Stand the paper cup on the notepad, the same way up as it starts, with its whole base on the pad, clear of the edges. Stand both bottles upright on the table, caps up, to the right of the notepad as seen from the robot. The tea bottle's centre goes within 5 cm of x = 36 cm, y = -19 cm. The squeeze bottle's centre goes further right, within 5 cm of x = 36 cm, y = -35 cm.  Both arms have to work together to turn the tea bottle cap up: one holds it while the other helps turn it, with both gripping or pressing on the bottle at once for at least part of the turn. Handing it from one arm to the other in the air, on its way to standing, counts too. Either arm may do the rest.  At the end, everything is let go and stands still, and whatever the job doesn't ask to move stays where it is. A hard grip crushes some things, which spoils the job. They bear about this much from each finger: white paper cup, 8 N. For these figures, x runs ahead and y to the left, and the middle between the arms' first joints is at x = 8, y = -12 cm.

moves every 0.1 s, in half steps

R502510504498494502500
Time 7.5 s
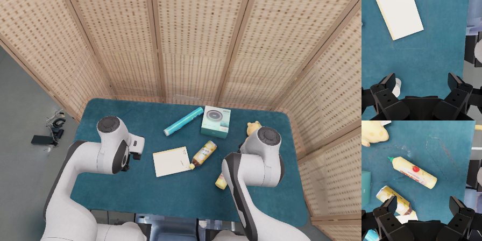C562 R565724310500600501493501400085e556639191 L440726318499600498489498401085e430639202

R505518508498488504500
R512554523493464513500
R517590537490444521500
R520632553484424527500
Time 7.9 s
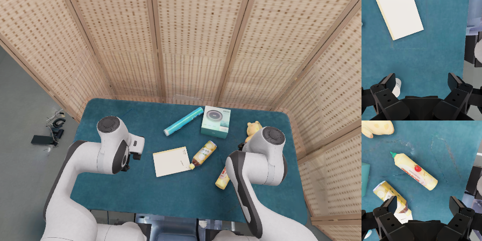C562 R567729312495600500512500401085e558637197 L440726318499600498489498401085e430639202

R521660563478414532500
R520674571475408534500
R522672578475406534500
R522666580476410532500
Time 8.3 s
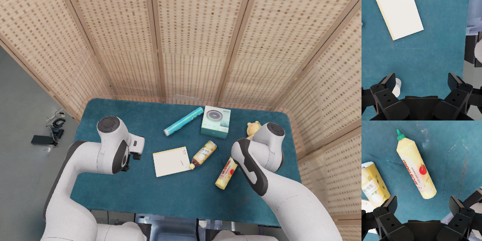C562 R571751318481597485556498417085e564632224 L440726318499600498489498401085e430639202

R522662578478414528500
R513646557483436519500
R501632538487454513500
R493594519493474509500
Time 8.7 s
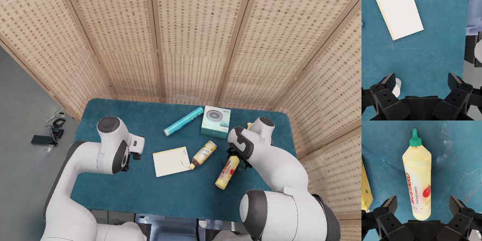C562 R574772324480593470580498440085e562636254 L440726318499600498489498401085e430639202

R487560509496486506500
R487526507500494506500
R487508509502498506500
R489500509504500506500
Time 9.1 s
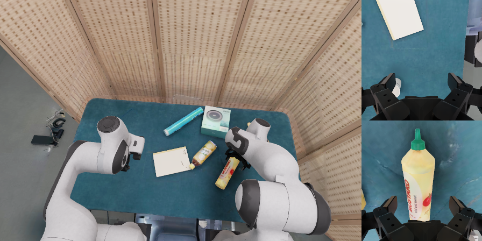C562 R574778324480592468582498443085e561638260 L440726318499600498489498401085e430639202

R489502509
R491502507
R490502505
R492502503
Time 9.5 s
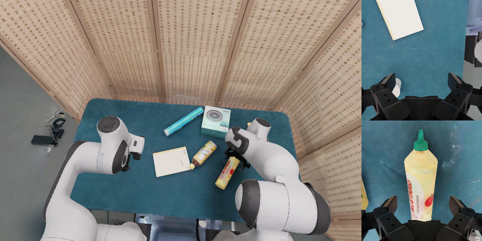C562 R573777325479593469582500443085e561638260 L440726318499600498489498401085e430639202

R494502502
R496502500
R498502500
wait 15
R498512496
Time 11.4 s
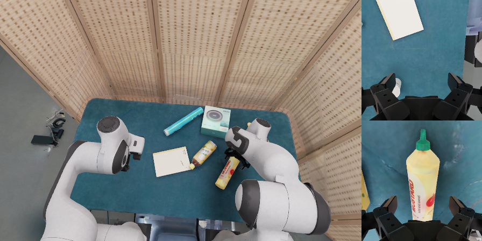C562 R572778325478593469582501443085e560638260 L440726318499600498489498401085e430639202

R496520494
R489546485
R484568479
R484574475498498498500
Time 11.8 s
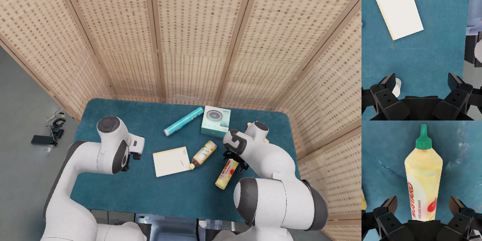C562 R571784323478593470582501443085e560640263 L440726318499600498489498401085e430639202

R484574475
R489552485
R493534492
R496514500
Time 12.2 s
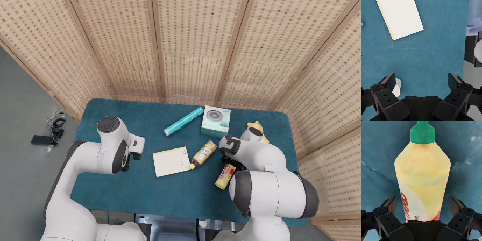C562 R569793320479592468582499443085e559642268 L440726318499600498489498401085e430639202

hold
R498496504502498502460
R498494504502498502460
R498494504502498502460
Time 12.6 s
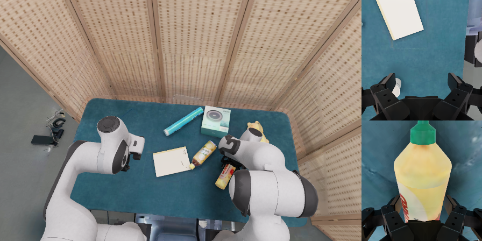C562 R569793320479593468583499444062e558643269 L440726318499600498489498401085e430639202

R498494504500500502460
R498494502500500502460
R498494502500500502460
R498494502500500502460
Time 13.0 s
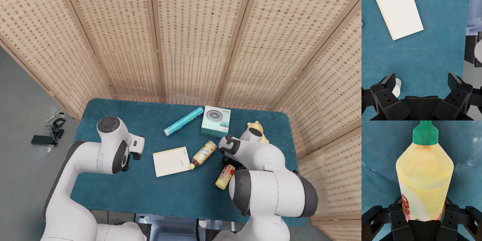C562 R569793320479593469583500444050e558643269 L440726318499600498489498401085e430639202

R498494502500500502460
R500494502500500500460
R500494502
R502494502
R502494502
R502494502
R502488502
R502482500
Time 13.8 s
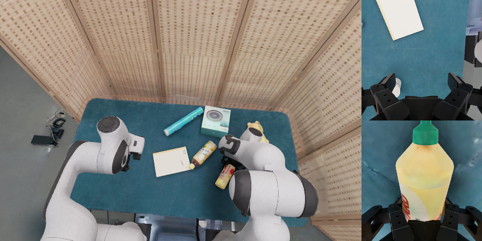C562 R569793321479593469583500444050e559642268 L440726318499600498489498401085e430639202

R500456498500504498490
R500434494502506498490
R499408486509520487490
R500390476514532475490
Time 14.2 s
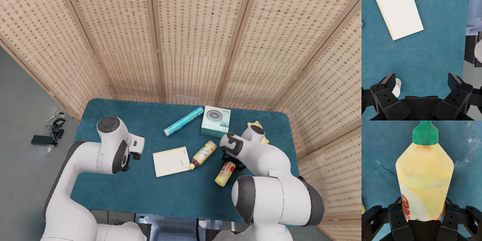C562 R569785323479594473580500440049e559639261 L440726318499600498489498401085e430639202

R495380460523548464490
R484378451533558455490
R476382446538564453490
R470386444542566453490
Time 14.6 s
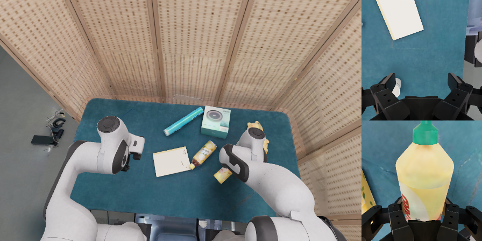C562 R569767320496599489558493419049e561632235 L440726318499600498489498401085e430639202

R470400448538564451490
R480414453536564447490
R491436459526564444490
R497454460517564440490
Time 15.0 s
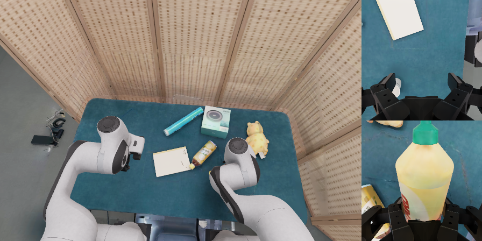C562 R564754313520598501526496404049e558632211 L440726318499600498489498401085e430639202

R499464466511564437490
R500470472507564437490
R500472480503562438490
R499472488501562438490
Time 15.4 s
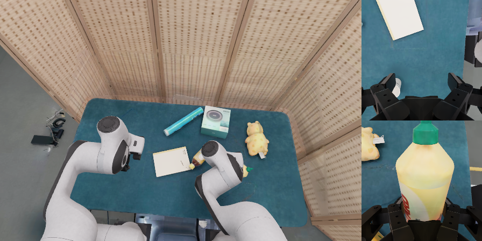C562 R563749305548587491490496401049e550633209 L440726318499600498489498401085e430639202

R496492496493560442490
R492512503486558445490
R490534505478556450490
R489548507474556450490
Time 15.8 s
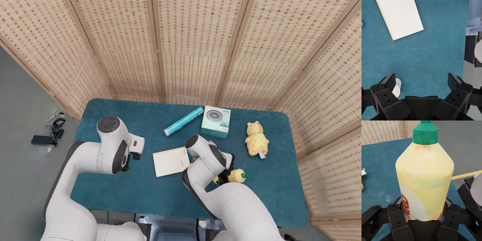C562 R562748299564571469459497409050e548632226 L440726318499600498489498401085e430639202

R487558507470558452490
R487560507470558452490
R489560509470552454490
R491560509472546456490
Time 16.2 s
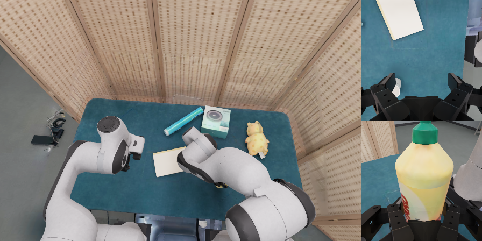C562 R559755296563551441433496425050e552637256 L440726318499600498489498401085e430639202

R495562512479532466490
R497560512486522475490
R497546510493510483490
R499528508497502486490
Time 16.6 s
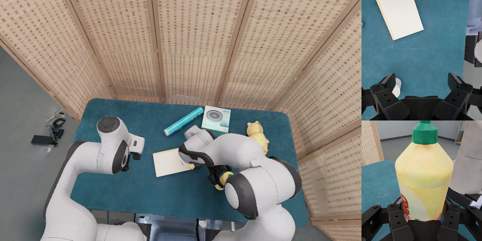C562 R559764297558541429424496435050e555646274 L440726318499600498489498401085e430639202

R501508508499498488490
R501498508501496488490
R503496508501496488490
R502496506501496488490
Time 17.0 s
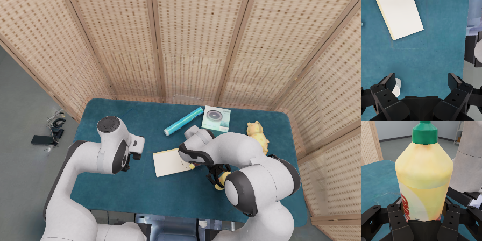C562 R558765297557541429423496436050e555647275 L440726318499600498489498401085e430639202

R504498504499496488490
R504498504499496488490
R504500506499496490490
R504504506500496494490
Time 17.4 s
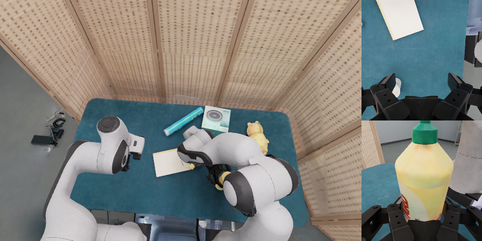C562 R558764297559538429424499435050e554648276 L440726318499600498489498401085e430639202

R504506506
R504506504
R504504504
hold
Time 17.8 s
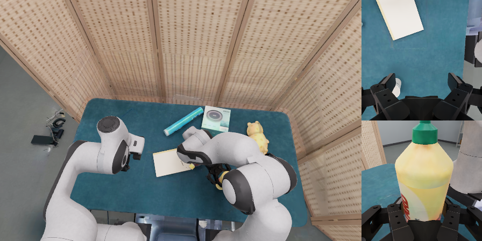C562 R559765298561537430424500435050e554649277 L440726318499600498489498401085e430639202

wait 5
R500502498
R500506498
R500518498
R500530498
R500534498
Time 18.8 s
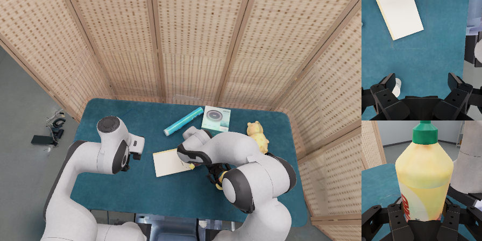C562 R559765298561537430424500435049e554649278 L440726318499600498489498401085e430639202

R500536500
R498530500
R498522502
R498516504504500502536
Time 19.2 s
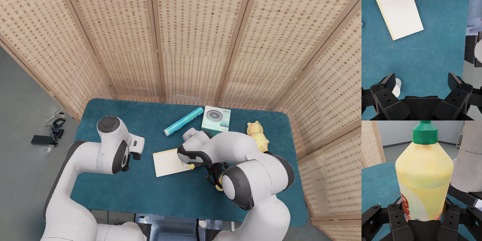C562 R559768297561536429424499435049e554651280 L440726318499600498489498401085e430639202

R498512506504500502536
R498512504504500502536
R498512504504500502528
R498512502502500502517
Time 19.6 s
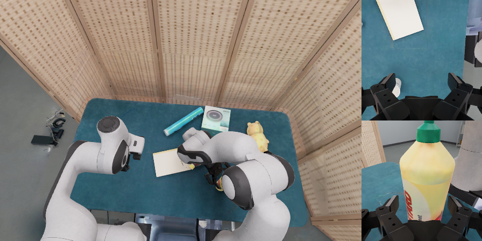C562 R559768298561537430424500435082e554651280 L440726318499600498489498401085e430639202

R500510500502500502505
R500508498
R500506496
R500504496
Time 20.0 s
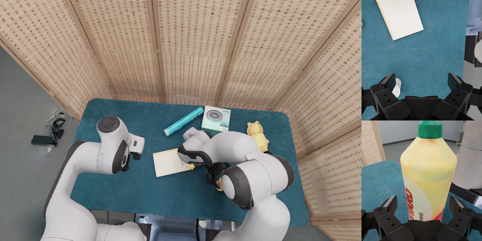C562 R559769298560538430424500435085e554651280 L440726318499600498489498401085e430639202

R500502494
R500502494
R502502496
R502502496
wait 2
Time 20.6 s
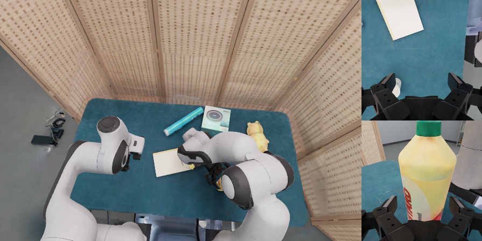C562 R559770298561538430424500435085e554651280 L440726318499600498489498401085e430639202

R494496504
R491492511
R472478532
R454464554
R445438569506504506500
R444420573509510513500
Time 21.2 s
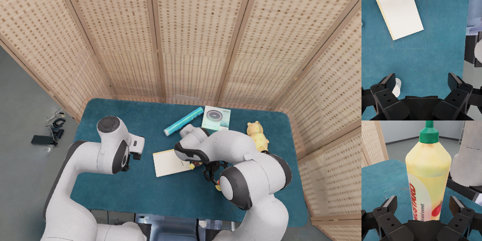C562 R555766304562540432425502434085e553650279 L440726318499600498489498401085e430639202

R460396555520522530500 L510504503500506500500
R481374538530530546500 L518508505500512500500
R504352522539536557500 L555526516500538500500
R521340512549538564500 L590542527500562500500
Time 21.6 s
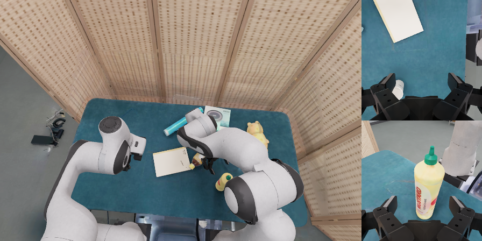C562 R552752313543560432417496444085e554643267 L443726319499600500480499402085e429638203

R528342500553538566500 L627562536498584500500
R527348492557538566500 L650580542496596500500
R523364490557536564500 L660590548494602500500
R517378493557534564500 L665592551492604501500
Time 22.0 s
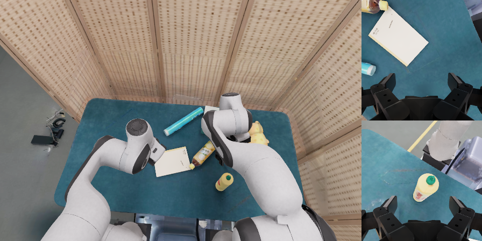C562 R557729315508585447410483459085e554632239 L463735323499600502436501423085e427635214

R514398497557534564500 L665588555492606501500
R512414503555534564500 L665584559492606499500
R513426507555534564500 L665582559492606499500
R513430509557534564500 L665582559492606501500
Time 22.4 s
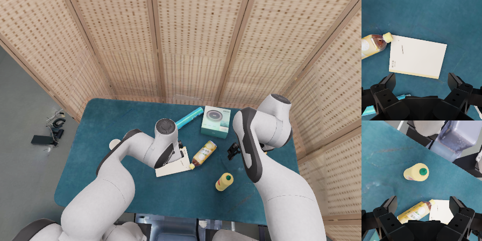C562 R561715317472592473411465470085e553631220 L486745330499600502405500468085e434631234

R513430511559534562500 L667584559492606501500
R511428511559534562500 L669586559494606500500
R509428509557530556500 L669586559496606500500
R505432510554528550500 L667588561496606500500
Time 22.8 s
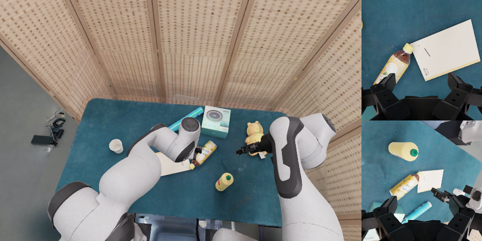C562 R566706319444583504419447475085e552633209 L510755336500600501403500522085e446634253

R499446508541520537500 L657592560498600502500
R492460505532512526500 L647594559498596502500
R486472505521506514500 L614600549498574502500
R484480505517502509500 L585602539498552502500
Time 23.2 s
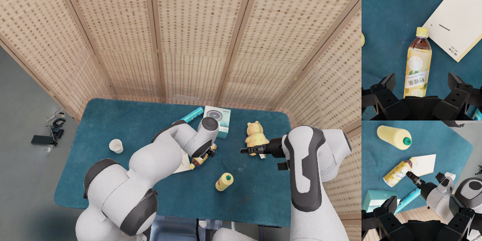C562 R567702319436575517424440475085e551634204 L529767341500600500422500562085e458642268

R484482505515500507500 L551586530498530500500
R484482505512500505500 L530564522500518500500
R486482505512500505500 L517538517500510500500
R490484503510500503500 L511518513502508500500
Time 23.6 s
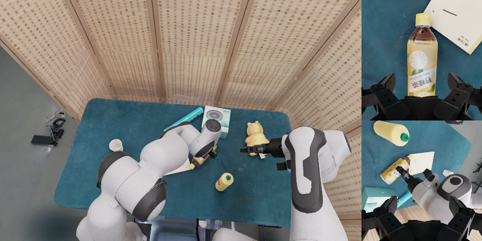C562 R566701320434573520425439473085e551635204 L533776343500600499427501568085e462647275

R494490498508500501500 L509508511502506500500
R496494498 L509506511
L507508509
L507508508
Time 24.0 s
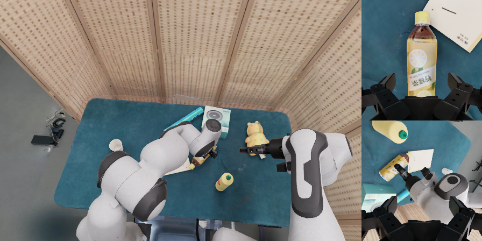C562 R565700319434572522425440471085e550635202 L533776344500600500428500569085e463647275

L507510508
L506510506
L506510504
L504508502
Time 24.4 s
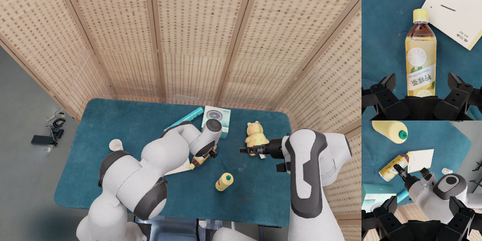C562 R565700319434572522425440471085e549635202 L534777344500600500429500570085e463648276

L502504500
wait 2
L500496500
L498496500
L498496498
L498496498
L496498498
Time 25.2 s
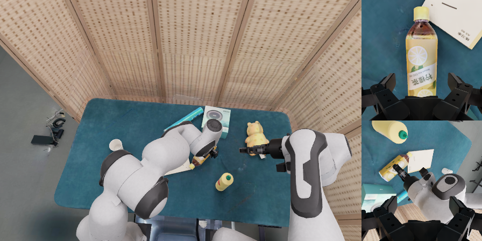C562 R565700319434572522425440472085e550635202 L535777345500600500429500570085e463649277

L496498498
L496498498
L496498498
L496498498
R502496502 L496498498
L498498498
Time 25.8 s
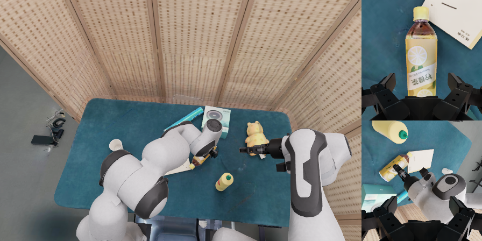C562 R565700320434572522425440472085e550635202 L534777345500600500429500570085e463649277

L498498498
L498498498
L498498498
L498498498
L498498498
L498498498
L498502496
L496508494
L493528492
L491548491
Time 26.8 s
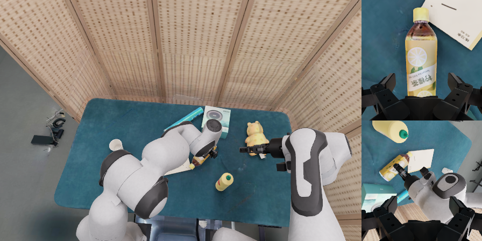C562 R565700320434572522425440472085e550635202 L534778344500600500429500570085e464649277

L496566494
L500578498
L502578504
L504572506
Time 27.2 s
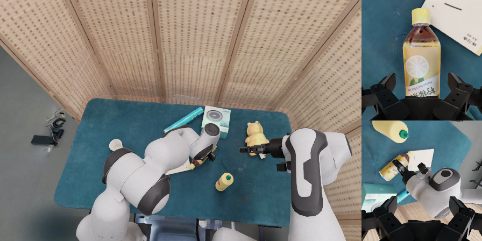C562 R565700320434572522425440472085e550635202 L533786342500600499430501571085e465651279

L505556510
L505542512
L505526514
L507518513
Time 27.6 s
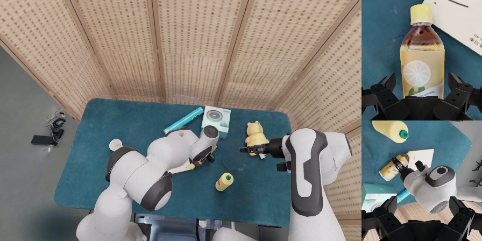C562 R565700320434572522425440472085e550635202 L533790342500600499430501572085e466653281

L507516513502494500460
L507516513502494500460
L507516513502494500460
L507516513502494500460
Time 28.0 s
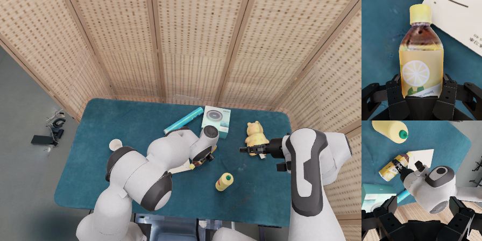C562 R565700320434572522425440472085e550635202 L533790342500600499430501571054e466653281

L507516511502496500460
L507516511502498500460
L507516511502498500460
L507516511502498500460
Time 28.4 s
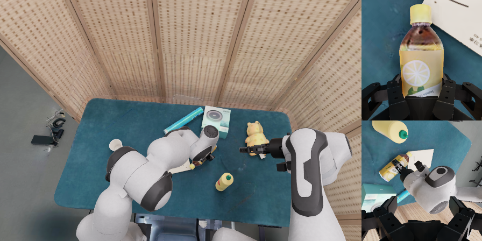C562 R565700320434572522425440472085e550635202 L533790342500600499429501571052e466653281

L507516511
L507516511
L507516511
L507516511
L507508511
L507502511
L501474510500492502490
L496446506498488502490
L476418498487466507490
L455390490479444512490
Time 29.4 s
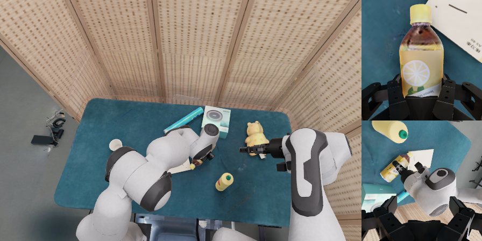C562 R565700320434572522425440472085e550635202 L531787342497600496423501564051e465652281

L434372477469422514490
L421366470463408515490
R488504499500502500487 L415370463459400511490
R478506498500502500487 L415378461456398505490
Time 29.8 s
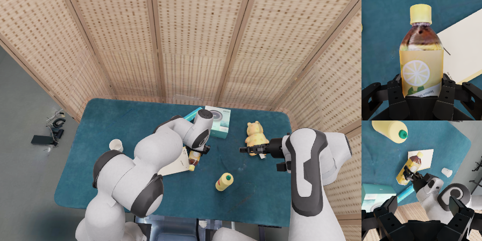C562 R565700320434572522425440471078e550635202 L519772340495597476402501522051e459646277

R433516493500508500488 L418386458454400500490
R393526488500516500500 L422388458453400494490
R346538484500526498500 L426392454457402487490
R322546476500532496500 L428392450459404483490
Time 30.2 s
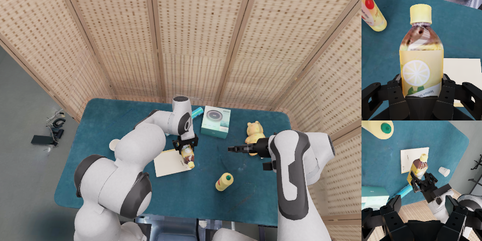C562 R550702321433571523426438474072e547637197 L506760337514589456404501471051e450642273

R313550467502536496500 L429392445462406479490
R316552462502538496500 L433390443464408473490
R337556465504536496500 L441394444470414472490
R353560473504534496500 L448398446474420472490
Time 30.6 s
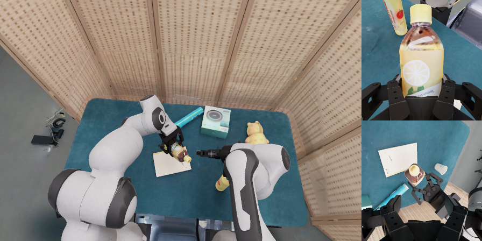C562 R519708317437572530423439483072e541646182 L494749334543578454428500431051e441636264

R391566491502530496500 L466414451480440477490
R420572508502524498500 L485430457486458481490
R452574522500518500500 L503446466493476485490
R468574533498514500500 L518456474495486486490
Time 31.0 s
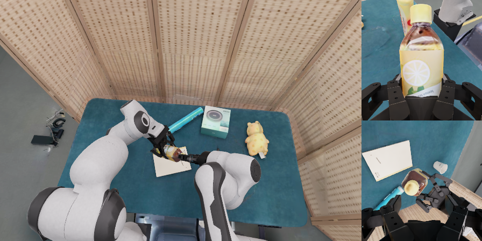C562 R504716317440572536421440488072e540650178 L487744330556573460443498418051e436633255

R484564531498512500500 L523462482497492488490
R492552529498508500500e488470547 L521464486497494490490
R498536522500506500500e489480535 L521464486497494490490
R504520520500506500500 L521464486499494490490
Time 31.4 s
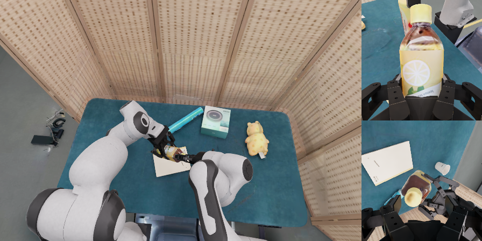C562 R501722318440572535421439490072e540646182 L489743329558571460444498417051e436633254

R508512519502508498500 L517468487499496492490
R511508517502508498500 L509476489500498494490
R511510517502508498500 L505486492
R513512517502508498500 L502496496
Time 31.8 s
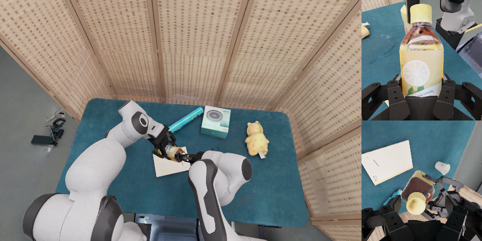C562 R500722319440572536421440490072e540646183 L490739328560569461445500416051e436632251

R511512513502508498500
R509510509 L500506502
R506506506 L500506504
R504502502 L500504504
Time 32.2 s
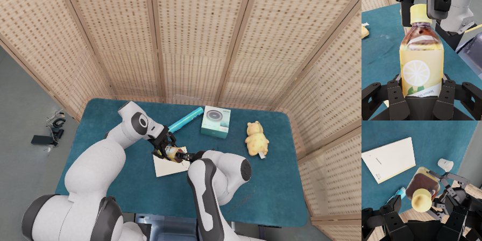C562 R502723321442572538420440492072e539646184 L490739327561569461446500416051e435632251

L500504506
L500504506
L500504506
R498502494 L500504506
R497504492 L500504506
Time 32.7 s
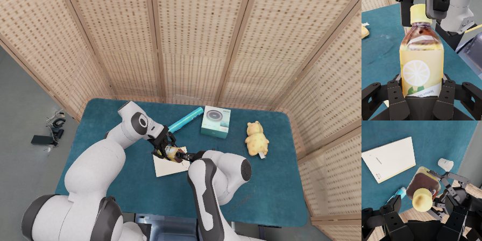C562 R502723321442572538420440492072e538646184 L490739327561569461446500416051e435632251

R497506488 L500504506
R497508484 L502504504
R497508484 L502504504
R499508484 L500504506
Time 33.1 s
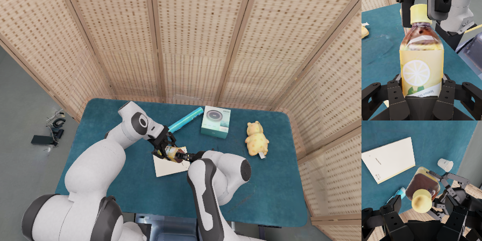C562 R501724321442572538420440492072e538646184 L490739327561569460446500416051e435632251

R499506486500498500460 L500502506
R499504486500498500460 L500500506
R499502488500498500460 L500500506
R499502488500500500460 L500498504
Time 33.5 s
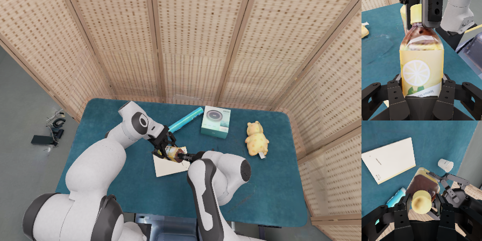C562 R502724320442572538420440492036e538646184 L490740328560569461446500416051e436632252

R499502488500500500460
R495500486500498500469
R497500486500498500472 L502496498
R497500488500498500472 L502496498
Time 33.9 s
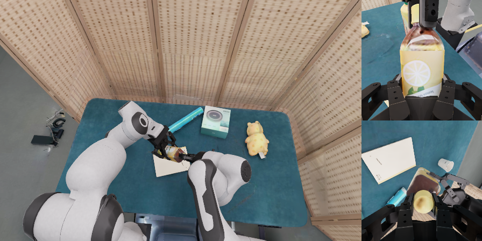C562 R502724320442572538420440492028e539646184 L490740328560569461446500416051e436633252

R495500488500498500472 L502496500
R495500490 L500496500
R495502492 L500496502
R495502492 L500496502
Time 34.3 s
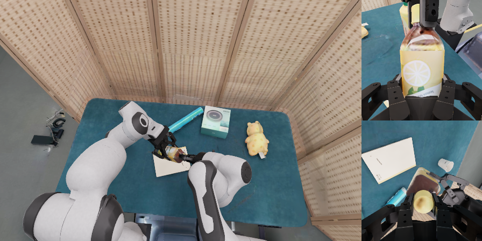C562 R502724320442572539420440492028e539646182 L490740327560569460445500417051e436633252

R496502494 L500496504
R496502494496498496490 L502498502500498498490
R496502494493498492490 L504502502498498494490
R496502494487498483490 L510508497491498483490
R495504492480498474490 L515512493484498473490
R496504494473500464490 L521518488477498464490
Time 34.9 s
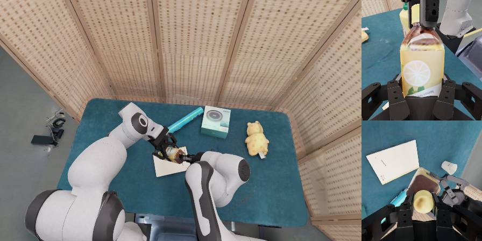C562 R502724319447577536416446493028e538647182 L492741326565563457445500417051e436633255

R496504496469500460490 L525520490473498460490
R498504500469502460490 L528516494473496460490
R498502504469502460490 L528512498475496462490
R499500508473502468490 L524508504480496470490
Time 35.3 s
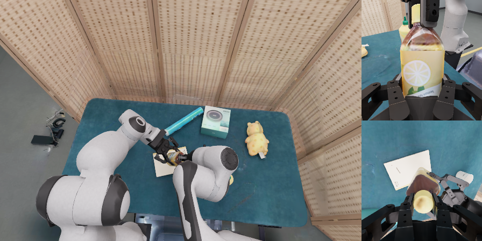C562 R502725317463589526407463498028e533648184 L495744322575544450444500417051e437636265

R497498508478502476490 L519504509484496475490
R497498510483502485490 L509500513489496485490
R495498510485502493490 L505498516493494491490
R495498510488504497490 L501496516496494496490
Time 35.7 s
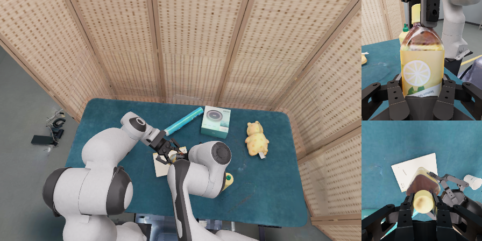C562 R503725317470592523405469499028e530648185 L497745321577537448443501418051e438638270

R495496508488502497490 L499494516496494496490
R495496508488502497490 L499494516496494496490
R495496508488502497490 L499496516496494496490
R495498508488504497490 L499496514496494496490
R494498506488504497490 L499496514496494496490
R494498506488504497490 L499496514496494496490
R494498506488504497490 L499496514496494498534
R494498506488504497490 L499496514496494498534
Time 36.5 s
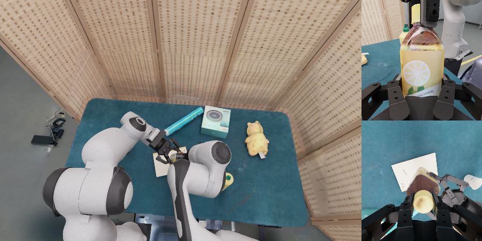C562 R503725317470593523405469499028e530648185 L497745322577536448444501417055e438638270

R494498506488502497490 L499496514496494498534
R495496508488504499490 L497498512496494498526
R497492514492502499490 L495504508496496500515
R499490518 L494508502
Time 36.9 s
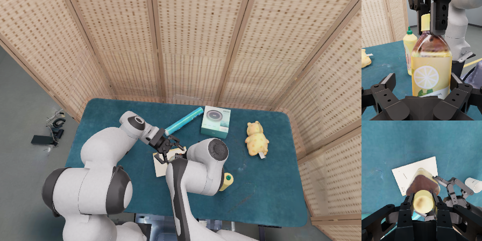C562 R502726317471594519404471501028e530647187 L497743324579535450446501416085e437638270

R501490516 L498510498
R503492512 L500512494
R503492508 L501510492
R502492506 L501508490
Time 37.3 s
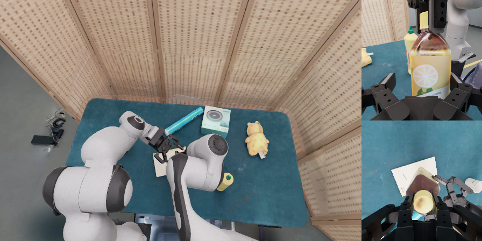C562 R501725318471594517405470502028e530645190 L497744324579534450446500416085e437639271

R504492504 L501506492
R504494502 L500504494
R506496502 L498502496
R506496502 L490498501
R506496502 L484496505
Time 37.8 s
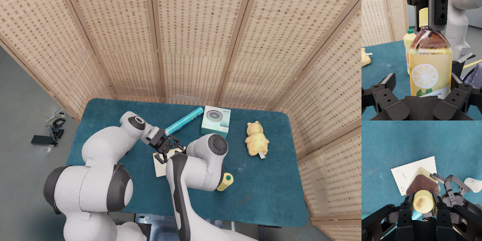C562 R501725318471594517405470502028e530645190 L497744324579534449446500416085e437639271

R506498502 L458486521
R506498500 L433476535
R511506493500502498490 L397478546511508509500
R515514487498502494490 L374486552517514515500
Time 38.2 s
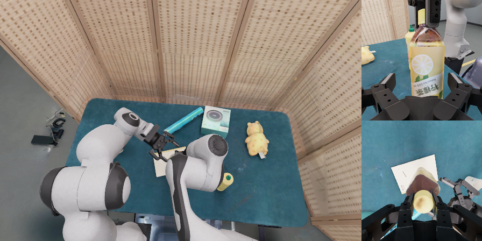C562 R502724319472594519404471502028e529646189 L489742329578538450446501416085e435639271

R533538465489502485490 L353506550532524526500
R550558444482500475490 L345522546543532533500
R562580423475500466490 L343536543551538538500
R571592412473500460490 L343542543555538540500
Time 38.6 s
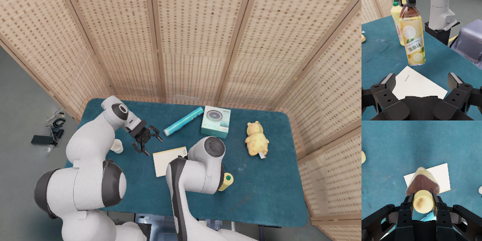C562 R508732312483598511402483504028e528647188 L465746337563560450434506425085e433639271

R566596419477500464490 L343540539559540541500
R559592429479500468490 L340534537559540541500
R540582451486500479490 L338528533561540541500
R526570468491500487490 L338526527561540539500
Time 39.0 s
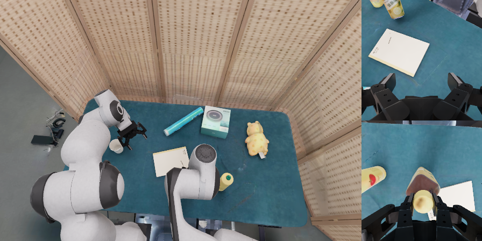C562 R516745303498600502400498505028e526649186 L441755347537585462419509441085e431638269

R515554485495500492490 L339528519559540539500
R506544494 L341528515559540539500
R500532496 L350532510555538538500
R494526496 L362536507553538536500
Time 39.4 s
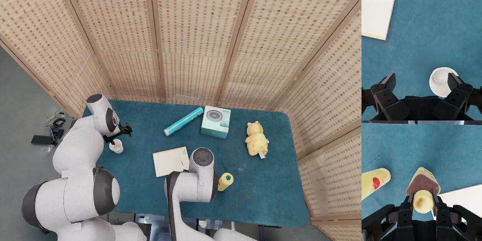C562 R519749302503600502400502505028e524650186 L416761355511598485409504459085e430636265

R492522497494500504490 L399546496538530527500
R490520497494500506490 L433556489527524518500
R490520497494500506532 L467546483515516511500
R488520495494500506532 L485538487509512507500
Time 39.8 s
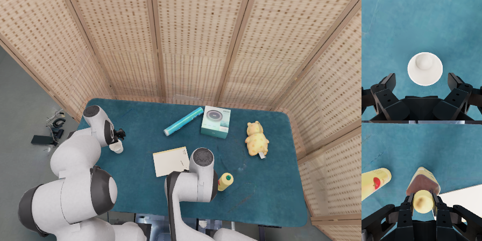C562 R519749302503600502400503505032e524650187 L406769355502600499406501467085e428636264

R488520495494498506532 L491522491504510506500
R488518495494498506524 L494510494502510504500
R487510493494498504512 L494504494502508504500
R492500495496498504500 L496500494502508502500
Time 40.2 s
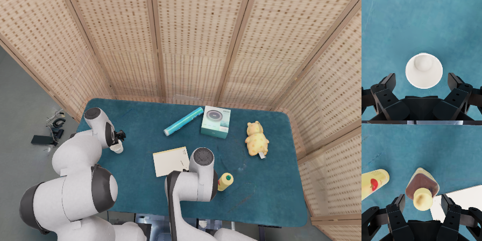C562 R518750302501600501400501506059e525649188 L405771355501600499405501467085e428636265

R494464496 L496500494502508502500
R494430498 L496500494502508502500
R496404496 L495500492502506502500
R503386492 L495500492
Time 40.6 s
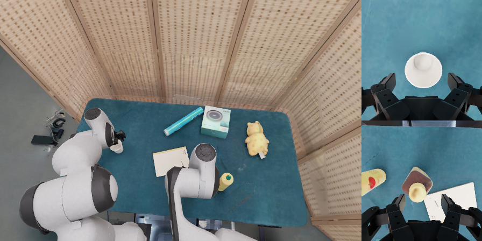C562 R516743303497600500400497506059e525648188 L405771355501600500405501470085e428636265

R511404487500496494500 L497500492
R515428485501496490500 L500498494
R517458483501498490500 L504496498
R519478480499498488500 L506494500
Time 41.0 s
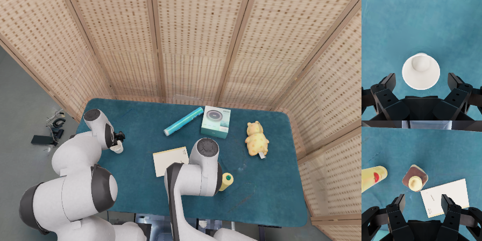C562 R515734304496600501400496506059e525650185 L404772354500600500404500471085e428636265

R521486480499498490500 L504494500
R521486480497498490500 L504494498
R521486480499498490500 L502494498
R521486480499498490500 L500494498
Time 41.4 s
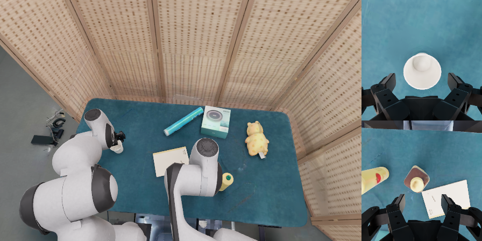C562 R516734303497600500400497505059e525650185 L405772354500600500404500471085e428636265

R515488485499500492500 L500496498
R509490489 L502496496
R504494494 L502498496
hold
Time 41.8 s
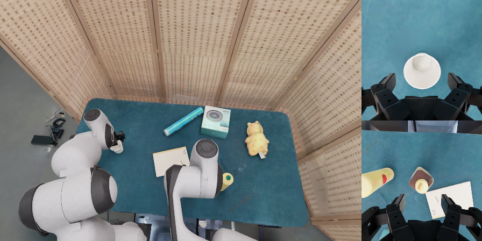C562 R518732301500600500400500505059e524652183 L405771354500600501404500471085e428636264

hold
R498504498
R498504500
R498504500
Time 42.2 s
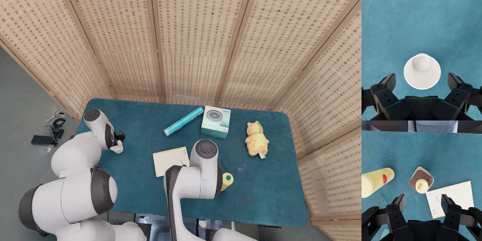C562 R518732301501600500400501505059e524653182 L405771354500600501404501471085e428636264

R498504500
R498504500
R498504500
R498504500
R498504500
R500504500
R500504500
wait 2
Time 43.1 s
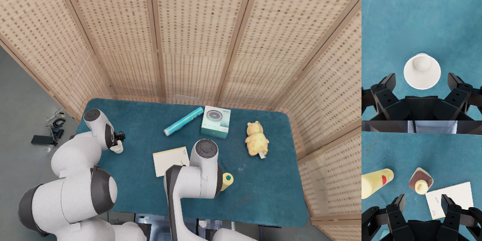C562 R517732301500600500400500505059e525652183 L405771354500600501404501471085e428636264

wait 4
L500508502
L498516504
L498538504
L498562504
L496580506
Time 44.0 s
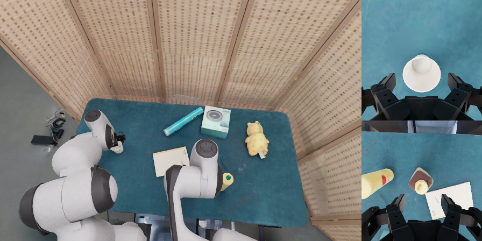C562 R517732301500600500400500505059e525652183 L405773353500600500404500471085e428637266

L497588510
L499584512
L499572514
L497554514
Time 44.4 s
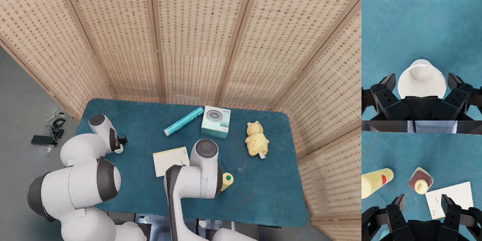C562 R517732301500600500400500505059e525652183 L405783352499600499405499470085e429639272

L495540514
L493526517
L493520517
L493516519504502498480
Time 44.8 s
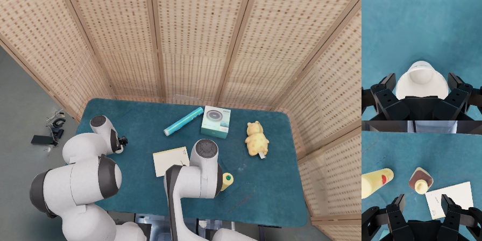C562 R517732301500600500400500505059e525652183 L405785352499600498405498469084e429640274

L495516518504502498480
L495516518504502498482
L495516518
L495518514
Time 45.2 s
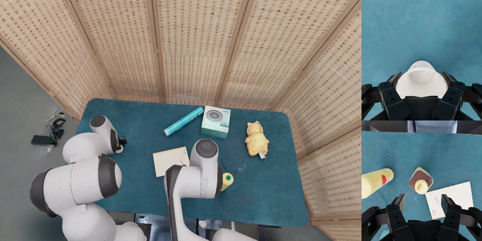C562 R517732301500600500400500505059e525652183 L405785353500600500405500470065e429641275

L495516512
L497512508
L496508504
L498504500
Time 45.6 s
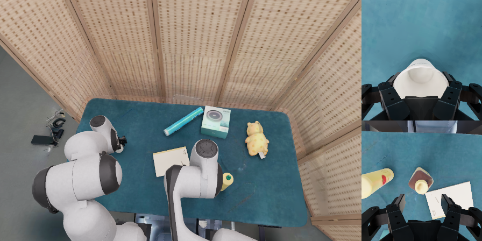C562 R517732301500600500400500505059e525652183 L404787354500600500405500470065e428642277

hold
L500496498
L500496498
L500496498
L500490498
L500484498
L506466496
L512446495
L541434487
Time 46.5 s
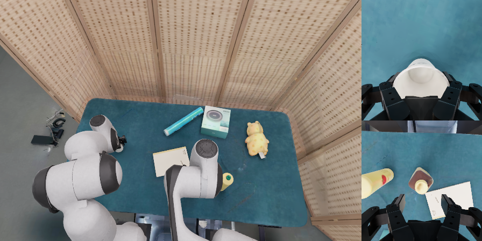C562 R517732301500600500400500505059e525652183 L405786355500600501404500470065e429642276

L570424476
L613434463
L646448448
L667466435
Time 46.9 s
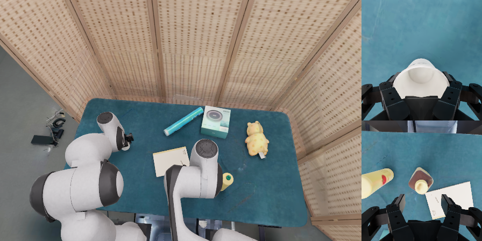C562 R517732301500600500400500505059e525652183 L419779355501600501404501471065e432638270

L673476428
L669480428
L661480431
L655480436
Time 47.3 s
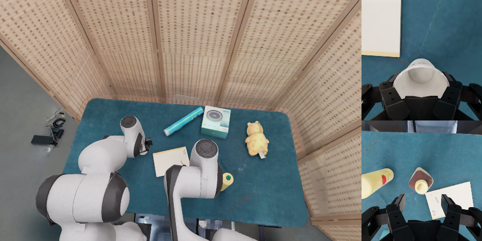C562 R517732301500600500400500505059e525652183 L446779348502600499404501471065e437636265

L654480438
L652480440
L650482442
L634488447504498504500
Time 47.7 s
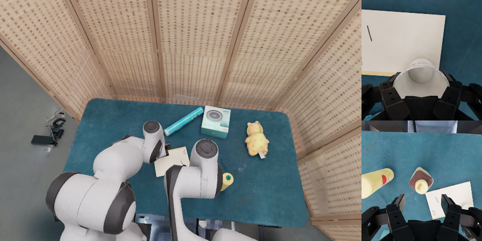C562 R518732301500600500400500505059e525652183 L472779341502600498404502471065e442636263

L621494454504498506500
L584506467504498506500
L555518480502498506500
L525522492
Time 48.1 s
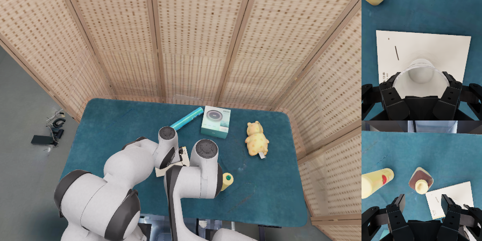C562 R518732301500600500400500505059e525652183 L486779335502600499404502472065e446636262

L506524500502496506500
L500518504502496506500
L500510504
L498504504
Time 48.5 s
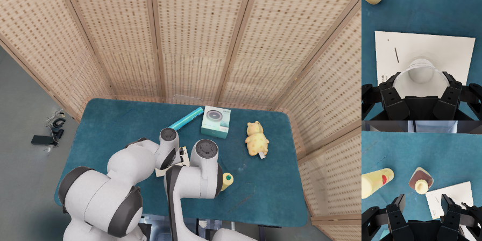C562 R518732301500600500400500505059e525652183 L487782335502600499404501471065e447637264

hold
hold
hold
hold
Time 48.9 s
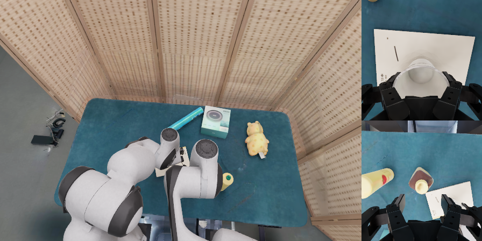C562 R518732301500600500400500505059e525652183 L486781336500600500404500471065e447637264

hold
hold
hold
hold
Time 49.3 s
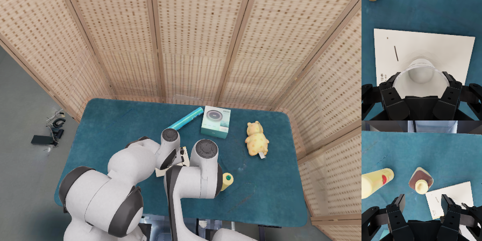C562 R518732301500600500400500505059e525652183 L486782335500600500405500470065e447637264

hold
L500504500
L500506500
L500514500
L502522500
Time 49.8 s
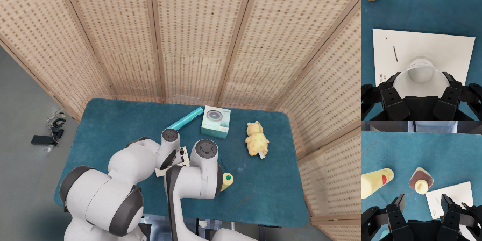C562 R518732301500600500400500505059e525652183 L486782335499600500405499470065e447637265

L502524500
L502522500
L502514500
L500506502
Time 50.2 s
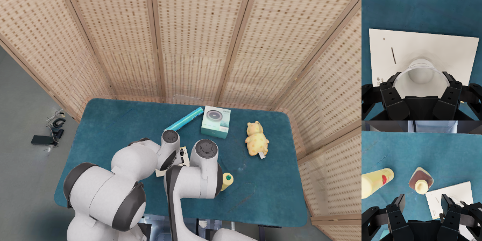C562 R518732301500600500400500505059e525652183 L486785335499600500405499470065e448638267

L500500502500500498520
L500500502500500498520
L500500502500500498518
L500500502500500498507
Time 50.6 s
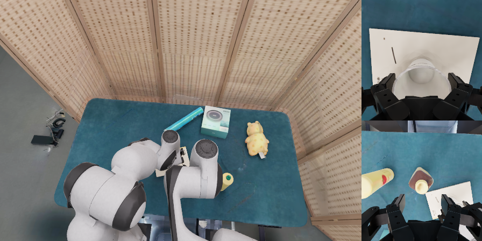C562 R518732301500600500400500505059e525652183 L486785335499600500405499470085e448638267

hold
hold
hold
hold
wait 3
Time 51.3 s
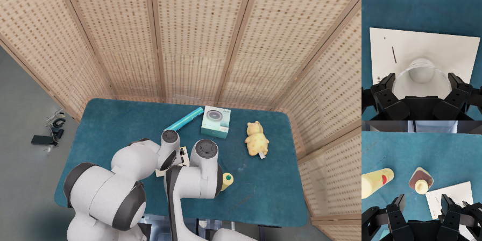C562 R518732301500600500400500505059e525652183 L486786335500600500405500470085e448639267

L500492500
L500482500
L502454498
L502426496
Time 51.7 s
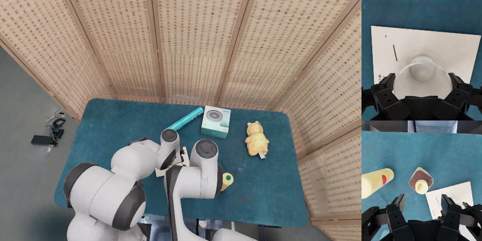C562 R518732301500600500400500505059e525652183 L487784337501600500405501470085e448638266

L499388492
L497358488
L495364484
L492386481
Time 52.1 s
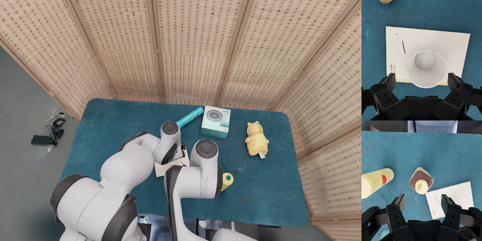C562 R518732301500600500400500505059e525652183 L488770338501600500405501470085e444635258

L490426477
L490462475
L490484475
L490492475
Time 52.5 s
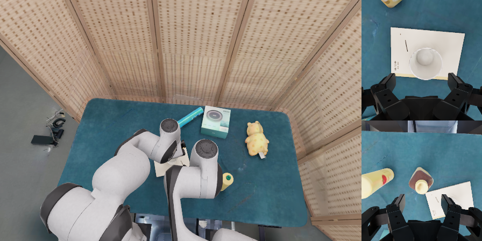C562 R518732301500600500400500505059e525652183 L488763338501600501405501470085e442633252

L490492477
L490492477
L492492479
L493490483
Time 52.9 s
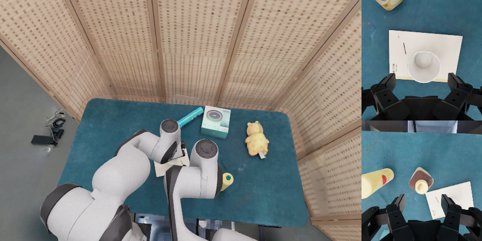C562 R518732301500600500400500505059e525652183 L487764337500600499404500470085e442633252

L493488489
L496490494
L498494498
hold
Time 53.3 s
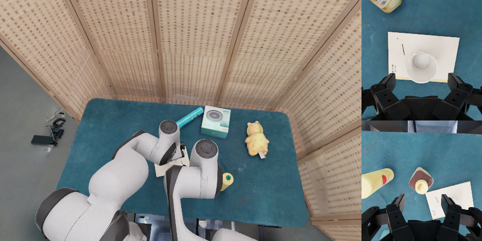C562 R518732301500600500400500505059e525652183 L486762335500600500405500470085e441632249

hold
L502504502
L502504502
L502504504
L502504504
L502504504
L502504504
L502504504
L502504504
L502504504
L502504504
L502504504
L502504504
L502502504
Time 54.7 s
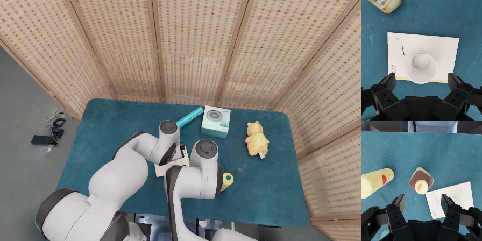C562 R518732301500600500400500505059e525652183 L486762335500600500404500470085e441632249

L502502504
L502500504
L502498506
L502498506
L502498504
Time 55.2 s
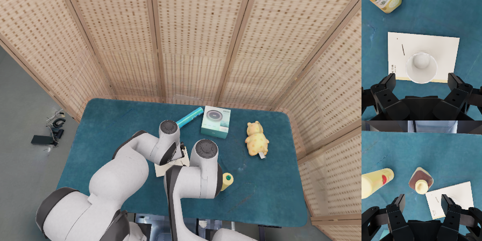C562 R518732301500600500400500505059e525652183 L486762335500600500404500470085e441632250

hold
hold
hold
hold
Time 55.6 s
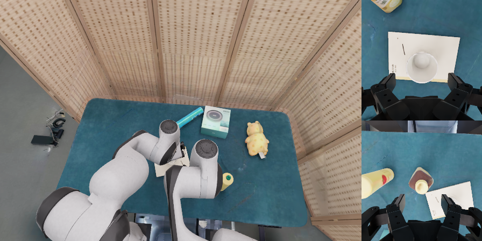C562 R518732301500600500400500505059e525652183 L487762335500600500404500470085e441632250

hold
hold
hold
hold
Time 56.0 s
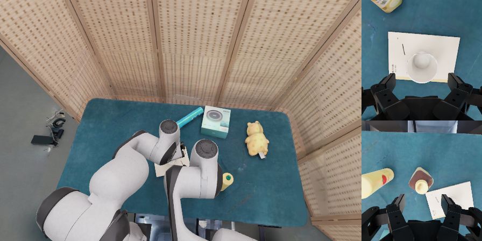C562 R518732301500600500400500505059e525652183 L487762335500600500404500470085e441632250

hold
hold
hold
hold
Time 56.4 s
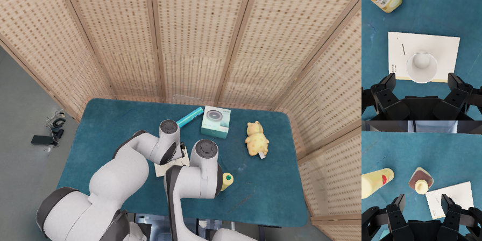C562 R518732301500600500400500505059e525652183 L487762335500600500404500470085e441632250

done
